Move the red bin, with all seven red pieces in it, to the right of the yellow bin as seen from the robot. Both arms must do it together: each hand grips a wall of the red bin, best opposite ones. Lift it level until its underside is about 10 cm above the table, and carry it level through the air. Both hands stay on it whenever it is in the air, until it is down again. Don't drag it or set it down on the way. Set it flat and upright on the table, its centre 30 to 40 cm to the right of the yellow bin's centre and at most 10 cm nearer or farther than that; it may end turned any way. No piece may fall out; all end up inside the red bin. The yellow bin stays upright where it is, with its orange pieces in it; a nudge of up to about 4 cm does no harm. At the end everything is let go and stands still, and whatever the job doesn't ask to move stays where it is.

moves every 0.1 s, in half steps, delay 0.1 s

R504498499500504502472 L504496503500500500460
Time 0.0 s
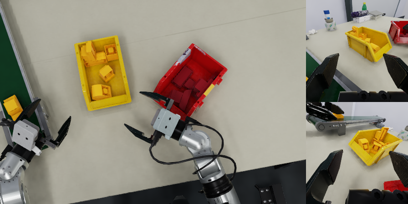C573 R489733315410508543541485590082e545732251 L443728315545510589589507454082e434728232

R507498497497510504472 L508490503498502500460
R517494492495522509485 L523480511496504501471
R526490490494532515500 L534472517496506501489
R539488486491544521500 L555476526491508503500
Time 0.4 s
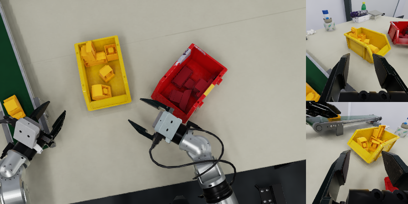C573 R491733314414506550549489586055e545733248 L445726317546512588588507453040e434727234

R545486482490550525500 L568486532488508502500
R553486484488554525500 L585498537485510504500
R557488484488556525500 L596512537483512504500
R561492487488558525500 L604522536481514505500
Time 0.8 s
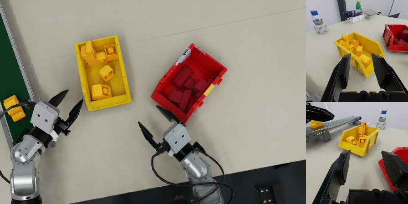C573 R499732311434500575575504566055e542738236 L458723323551517584585505448038e436726242

R560494489488556525500 L604528534481512507500
R539496494494536515500e480504469 L568522520485508506500e529492537
R517498496497516504500e503498490 L527514508491502505500e512496516
R499500496e518496501 L502506502e501498504
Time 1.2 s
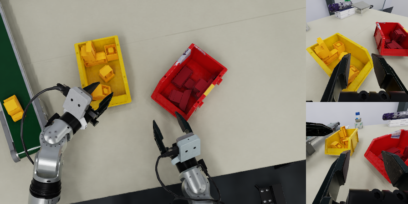C573 R508732310459498591590517541055e536739227 L473726327556526579581501441038e442724251

R515500494494518511500 L545506511493506503500
R513500494496516512500e496500487 L545502511495506503500e519492523
R507500495497510508500e503498492 L529502506495504503500e512494516
R521500495494522511500 L545510511493506505500
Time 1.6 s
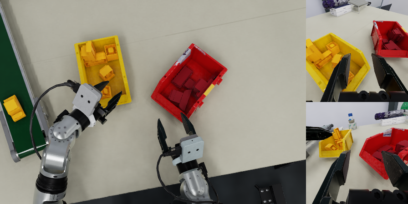C573 R511732310467499594592521532055e537739226 L479727328558529576580500440038e444724253

R515502494494518511500e493500491 L543504510493506503500e523490524
R507502493495510507500e505498495 L527504508e516494515
R497502495e522496501 Le501498504
R515502496494518511500 L544502506493506503500
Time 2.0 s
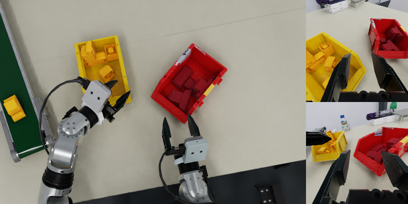C573 R514732310477500597594524522055e537739226 L483729330559532574578499438038e447723256

R514500498496518512500e494502497 L546500505495508503500e521488521
R507500497497510508500e504500499 L530500504495504503500e514492514
R519502497494520511500 L546506505491506505500
R514502498494518511500e494502501 L544500506493506503500e525486520
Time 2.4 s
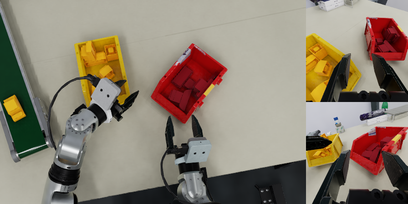C573 R517732310487501599595529512055e538739226 L489730330561536571576497436038e450722258

R507500497497510508500e504500503 L528502504496506501500e516492513
R510498499495514507500 L528504502495506503500
R506502499495512509500e497500506 L530498502497506504500e516488515
R516502500494520511500 L548500503493508505500
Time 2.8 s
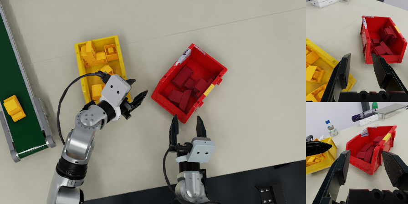C573 R520731311498503600594534501055e537739227 L495731331563539567574494433038e453720261

R510502498495514507500e501500506 L532500501495506503500e518486515
R506504499495512507500 L528500500495504503500
R504506499495508505500 L522500499495504503500
R500504500497506506500 L518498501
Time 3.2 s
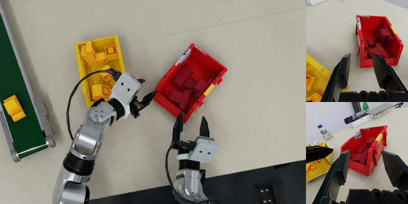C573 R523731311508505600592538491055e536739229 L500732331565542564572493431038e456718263

R496504499 L514496500
R496504497 L508494501
R494506497 L508492501
R494504497 L508490501
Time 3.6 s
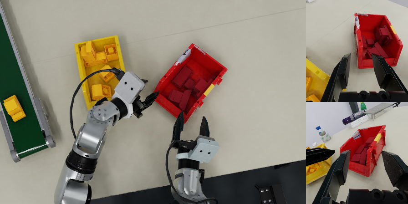C573 R524731312510506599591540488055e535739229 L502732331565544563572492431038e457718264

R494506497 L508490501
R494506497 L508490501
R494506497 L508490501
R494506497 L508490501
R494506497 L508490501
R494506497 L508490501
R494504497 L506494501
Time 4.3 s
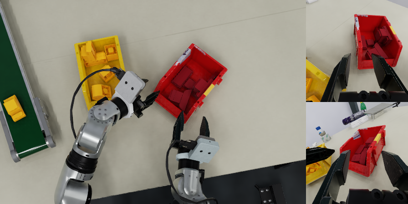C573 R524731312510506599591540488055e535739229 L502732331565543563572493431038e457717264

R496504499 L504498501
R498502500
hold
hold
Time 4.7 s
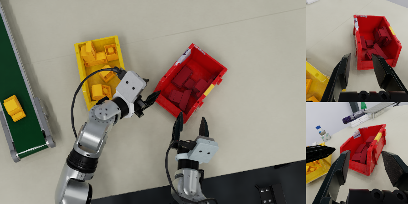C573 R523731311510507599591540488055e535739229 L502731331565544562572493431038e458717264

hold
Re508498501 Le500500500
R501514510 L508514511502502498500
R502528525500504500500 L515530520
R505538537 L520544527500502500500
R504526527e500500516 L511532520e519490507
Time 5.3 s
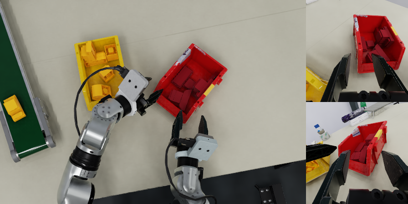C573 R523735314510507599591540488055e536739230 L505734333566542562571493430038e459716265

R508528527 L511536520
R507520523 L510528516
R503518521 L510526512
R504506513 L503514507
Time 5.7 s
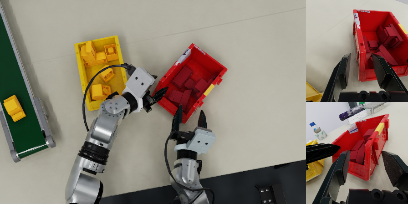C573 R524740318511508599591540487055e536739232 L508740336566543562570492430038e464714266

R503498507 L499506504
R504494503 L500500500
R502494502
R502494502
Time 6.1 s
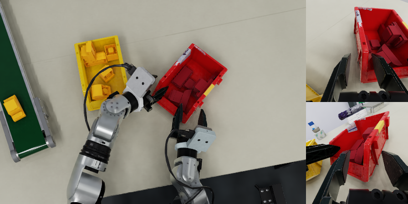C573 R524741319511508599591540487055e535739233 L508741337566543562571492430038e465714267

R502494502
R502494502
R502494502
R502494502 L498504500
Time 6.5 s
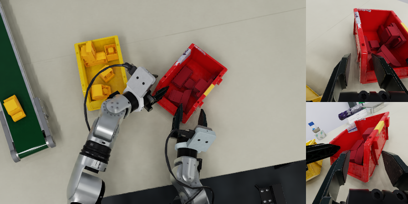C573 R524741319511508599591540487055e535739233 L508740337566543562570493429038e465714267

R502496502
hold
hold
hold
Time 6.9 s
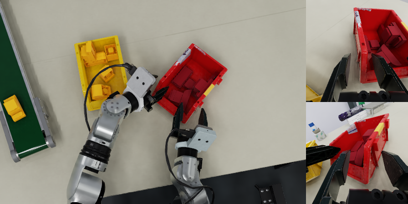C573 R524740319511507599591540487055e535739233 L508741337566543562570493429038e465714267

hold
hold
R500500500500502500460 L500500500500502500462
R500500500500502500460 L500500500500502500462
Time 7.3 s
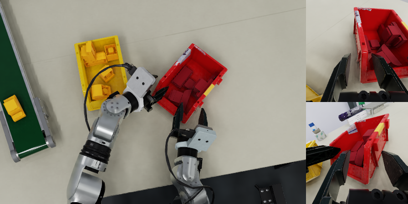C573 R524740319511507599591540487048e535739233 L508741337566543561570493429031e465714267

R500500498500502500460 L500500502500500500478
R496498499500498500475 L504496501500500500491
R496498499500498500475 L504496501500500500491
R496498499500498500475 L504496499500500500491
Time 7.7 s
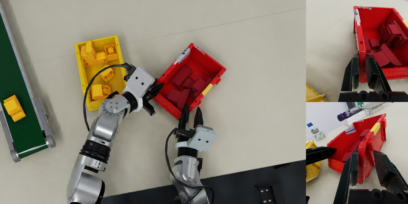C573 R525741319513507599591540485026e535739233 L507741337566543561570493429010e464714267

R496498499 L504496499
R496498499 L504496499
R496498499 L504496501
R496498499 L504496501
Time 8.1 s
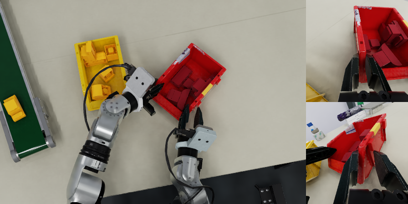C573 R525741319513507599591539485026e535739233 L507741337566544562571493430010e464714267

L504496501
L504496501
L504496501
L504496501
L504496501
L504496501
L504496501
L502496500
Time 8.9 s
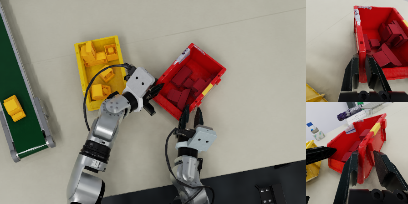C573 R525740319513507599591539485026e535739233 L507741337566543561570493429010e464714267

hold
hold
hold
L502496500
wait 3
R498500500500500500514
R498500500500500500507
R500502500500500500505
R506504501
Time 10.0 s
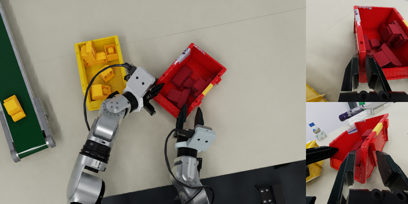C573 R524740319511507599591540487034e535739233 L507741337566544561570493429010e465714267

R504504501
R504504501
R501504494
R498504490
R498502490
R503504494
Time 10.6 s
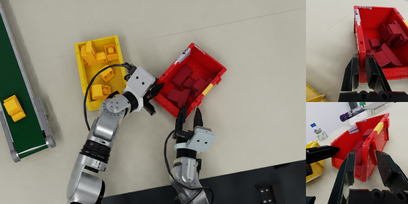C573 R523739319510506599591541488034e535739233 L507741337566544561570493429010e465713267

R509508495496506497500
R509512495496506497500
R509512497496506499500
R510512498496506499500
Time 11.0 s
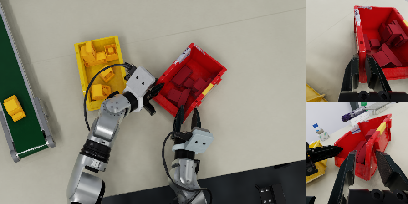C573 R522739318510505599591541489034e535739232 L507741337566544561570493429010e465713267

R510512498494504497500
R510514498494504497500
R510514498494504497500
R510512498494506499500
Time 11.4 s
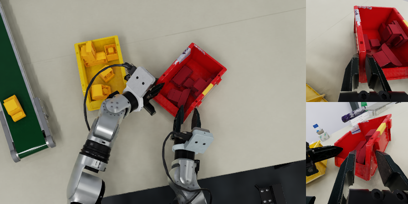C573 R522739318510505599591541489034e535739232 L507741337566543561570493429010e465713267

R510512498494506499500
R510512498494506497500
R510510499496504497500
R510510499496504497500
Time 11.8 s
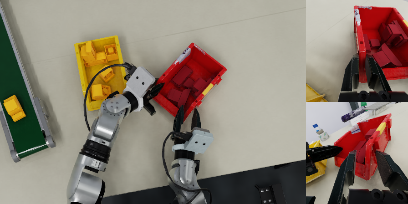C573 R522739318510505599591541489034e535739232 L508741337566543562570493429010e465713267

R510512499494504497500
R510512498494506499500
R510512498494506499500
R510510498496506499500
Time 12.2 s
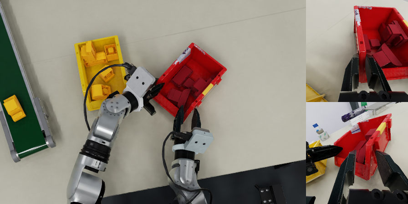C573 R522739318510505599591541489034e535739232 L508741337566543562570493429010e465713267

R510510499496504497500
R508510499496504497500
R508512499494504497500
R510512498494504499500
R510512498494504499500
R510510499496506499500
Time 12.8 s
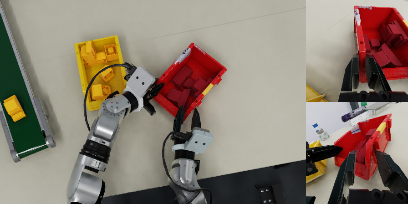C573 R522739318510505599591541489034e535739232 L508741337566543561570493429010e465713267

R510512499496506497500
R510512499494506497500
R509512497494504497500
R509512497494504497500
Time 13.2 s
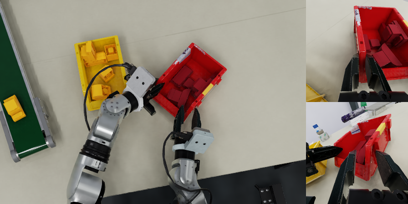C573 R522739318510505599590541489034e535739232 L508741337566543561570493429010e465713267

R509510497496504497500
R508512499496504497500
R508512499496504497500
R510512498494506497500
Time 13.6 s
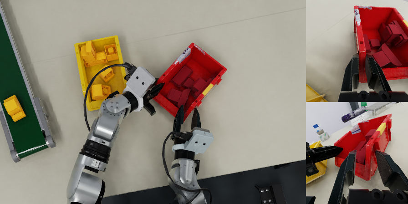C573 R522738318510505599590541489034e535739232 L508741337566543561570493429010e465713267

R510512498494506497500
R510512498494504497500
R508510499494504497500
R508512499494504497500
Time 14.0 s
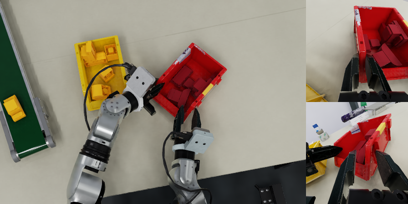C573 R522739318510505599591541489034e535739232 L508741337566543561570493429010e465713267

R509512497496504497466
R510510498496506499466
R508510499496504497482
R506508499496504497489
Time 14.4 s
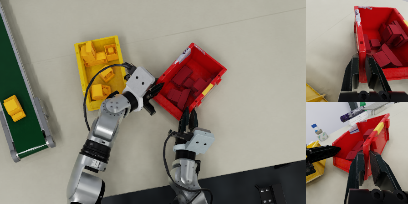C573 R523739318511505599591541488012e535739232 L507741337566543562571493429010e465713267

R506508499496504497489
R506508499496504497489
R506508499
R506508499
R506508501
R504508501
R504508501
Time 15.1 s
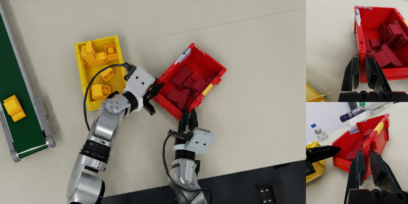C573 R523739318512506599591540487012e535739232 L507741337566543562571493429010e464713267

R504508499
R504508499
R504506499
R504508499
R504508499
R504506499
R504508499
R504508499
R504506501
R504508499
R504508499
R504508499
R504508499
R504508499
R502506498
R502506498
R502506500
R502506500
R502506500
R502504500
R502504500
R502490498 L502488498
R500476500 L502474500
R500446500 L502444500
R500422500 L500422500
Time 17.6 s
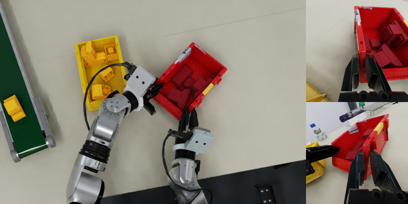C573 R523737318512507599591539486012e535739234 L507739337565544562571493430010e464713267

R500404500 L502404498
R500400498 L500400498
R500416498 L500416498
R501432496 L501434496
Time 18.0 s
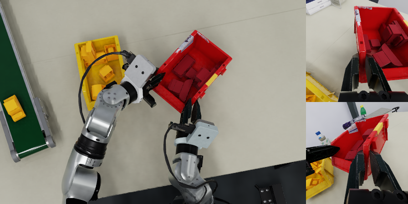C573 R523720319513506599591539485012e534738243 L508722337565543562571495429010e463707270

R498464498 L498466498
R498486498 L496486499
L496500499
R496498499 L496498501
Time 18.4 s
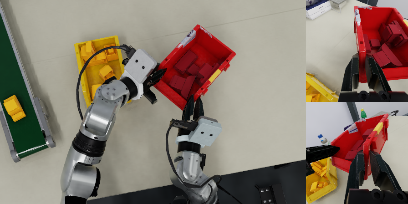C573 R524714318513507599591539485012e533736249 L508716337566543562570494429010e463703271

R496496499 L496498501
R496498499 L496498501
R496498501 L496498501
R496496501 L494498501
R496496501 L496498501
R496498501 L496498501
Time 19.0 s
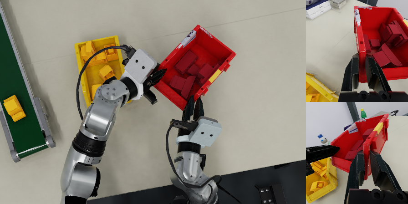C573 R524714318513507599591539485012e533736249 L508716337566543561570494429010e463703271

R496498501 L496498501
R496496501 L496498501
R496498501 L496498501
R496498501 L496498501
R496498501 L496498501
R496498501 L496498501
R496498501 L496498501
R496498501
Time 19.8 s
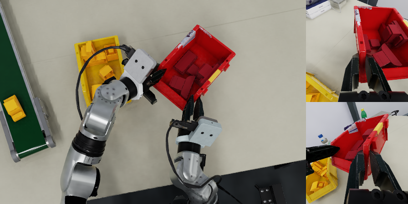C573 R523714318513507599591539485012e533736249 L508716337566544561570493429010e463703271

R496498501
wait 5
R510498499 L510500501
R518498501500498502490 L518500501
R544498501500494502490 L540500500502494500491
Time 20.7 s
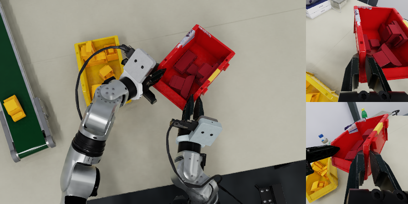C573 R524714318512507599591539486011e534736249 L508716337566543562571493430010e464703271

R565500500500490500490 L559500497502490500491
R587500499502484500490 L576500493500484502491
R595500498500480502490 L583500488500480502491
R600502495500476502490 L584504482500476502491
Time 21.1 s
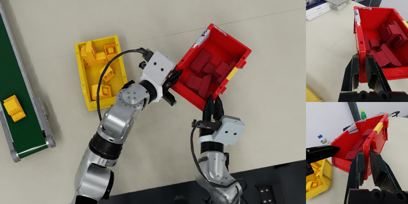C573 R536714318506506600592539492012e544734246 L519715336562543566575493434010e472703270

R598502490499476504490 L584502478502476502491
R580522490499478504490 L566522479502478502491
R560542491499480504490 L547542485502482502491
R537570497502482502490 L524568489504482501491
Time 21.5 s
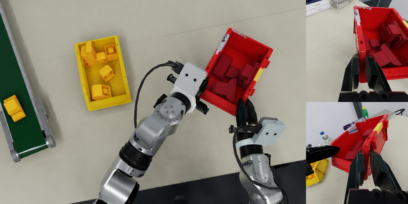C573 R552717317492508599591541504012e556731238 L533719332552545573583492445010e483704266

R524584502502482498490 L511582492506480501491
R514578502502486498490 L505572497508484503491
R514560502505490497490 L504554499510490503491
R510548499 L504542499507496505491
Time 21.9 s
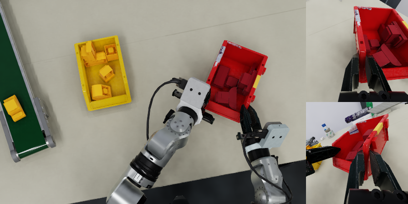C573 R555731317481507598590542514012e556732232 L535733330545545577588491454010e486711262

R509542497 L504536499508498503491
R509534495 L504532499505500505491
R509532495 L506530499506500503491
R509526495 L504524499505500505491
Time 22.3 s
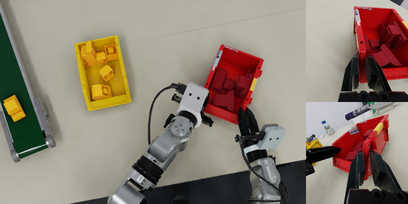C573 R555738317479506598589542516012e554733231 L535740330544545578589491455010e487713260

R507520495 L504516499507500505491
R507516493 L503512496505502505491
R505514493 L503510496503502505491
R505512493 L503508494
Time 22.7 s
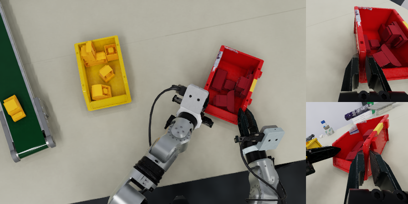C573 R556740318480504598590541517012e553733231 L535741331544543579589491456010e487713260

R505512493 L501508496
R505512493 L501508494501500506491
R505512493 L501508494501500506491
R505512493 L503508494501500506491
R505510493494500499490 L503508494501502506491
R505510493 L501508494
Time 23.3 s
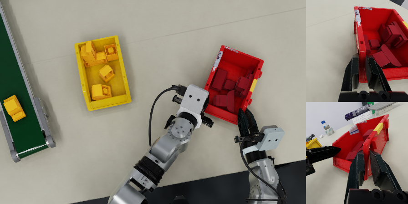C573 R556740318480504598590541517012e553733231 L535741331544542579589492455010e487713260

R505510493 L501508494
R505510493 L501508494
R505510493 L501508496
R505510493 L501508496
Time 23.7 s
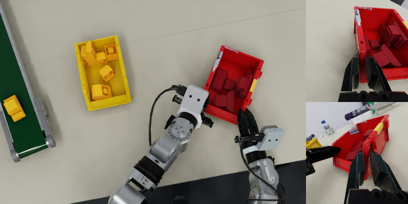C573 R556740317480504598590541517012e553733231 L535741331544543579589492455010e487713260

R505510493 L501508496
R505510493 L501508494
R505510493 L501508496
R505508495 L501508496
R503506496 L501508496
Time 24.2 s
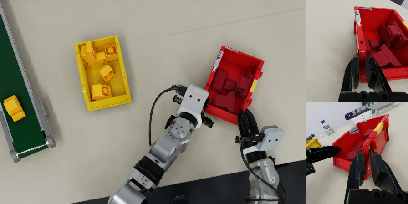C573 R556740317480504598590541517012e553733231 L535741330544543579589492455010e487713260

R503506496 L501508496
R503508496 L501508496
R502504498498500500540 L500504498500500502540
R500500500500500500540 L500500500500500500540
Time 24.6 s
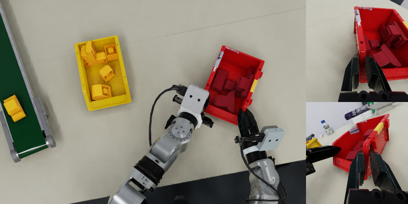C573 R556741317479506598589542516016e553733230 L535741331544542579589492455015e487713260

R502488502504500499533 L500500498500500500534
R502482502506502499514 L501498496500500502515
R503470496506502499500 L499484490
R503456490506502499500 L494476483
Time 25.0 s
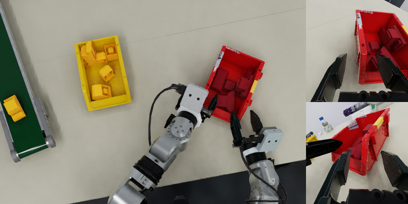C573 R556742316480508598590542515053e553733230 L535740331544542580589491456053e487713260

R506436489506500501500 L492454483
R510420489508500499500 L492438485
R520420487508500499500 L483442491
R529428484508500501500 L474448498
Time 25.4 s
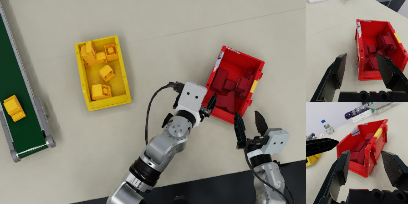C573 R557734314480508598590541515054e556731228 L533731330544542580589491456054e486714260

R522450489506500501500 L480472499
R511468496506502501500 L493492493
R504480501506502501500 L501504492
R504482503506502501500 L503506494
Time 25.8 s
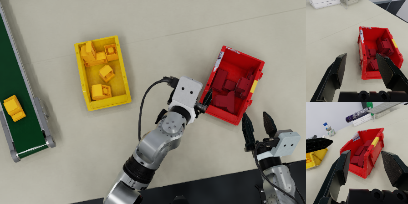C573 R560728312479508598590542516054e559729228 L530725330544542580589492456054e485713261

R504484503506500501500 L501510496
R506484503506500499500 L501510496
R506484503506502499500 L503508496
R506486503506502499500 L503508494
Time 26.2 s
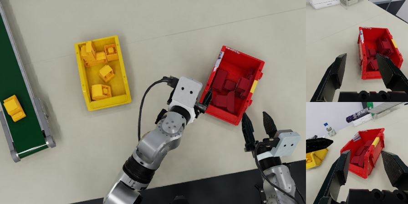C573 R560728312479508597589542516054e559729228 L530725330543542580589492456054e484713261

R506486503506502499500 L503508494
R506484503506502501500 L503506494
R506486503506502501500 L503506494
R506486503506502501500 L503506494
R506486503506502501500 L503508494
R506486503506502501500 L503508494
R506486503506502501500 L503506496
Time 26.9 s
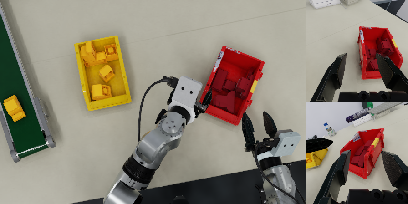C573 R560728312479508597590542516054e559729228 L530725330543542580589492456054e484713261

R504488503 L503506496
R502490502 L503506496
R500494502 L503508496
L503508494
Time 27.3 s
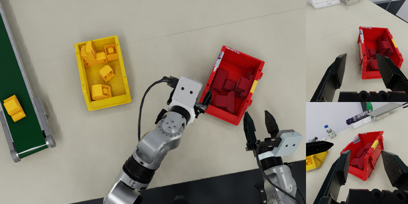C573 R561726312480506598589542516054e559729228 L530725330543542580589492456054e484713261

L503506496
L503504496
L503504496
L503504496
L503504496
L503504496
L503504496
L502502498
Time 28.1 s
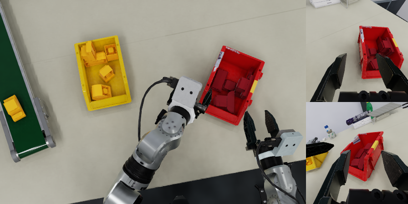C573 R561726312480505598589542516054e559729228 L529725330543542580589492456054e484713261

hold
hold
hold
hold
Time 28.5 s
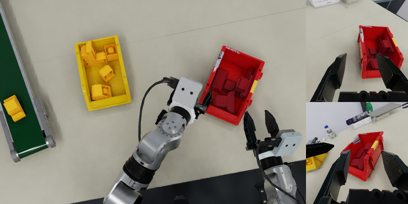C573 R561726312480505598589542516054e559729228 L530726330543543579589492456054e485714261

hold
hold
hold
hold
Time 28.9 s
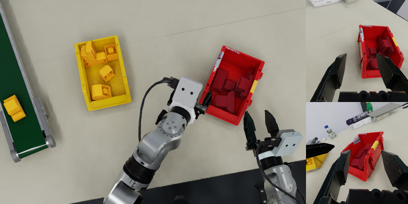C573 R561726312480505598589542516054e559729228 L530726330543543579589492456054e485713261

done
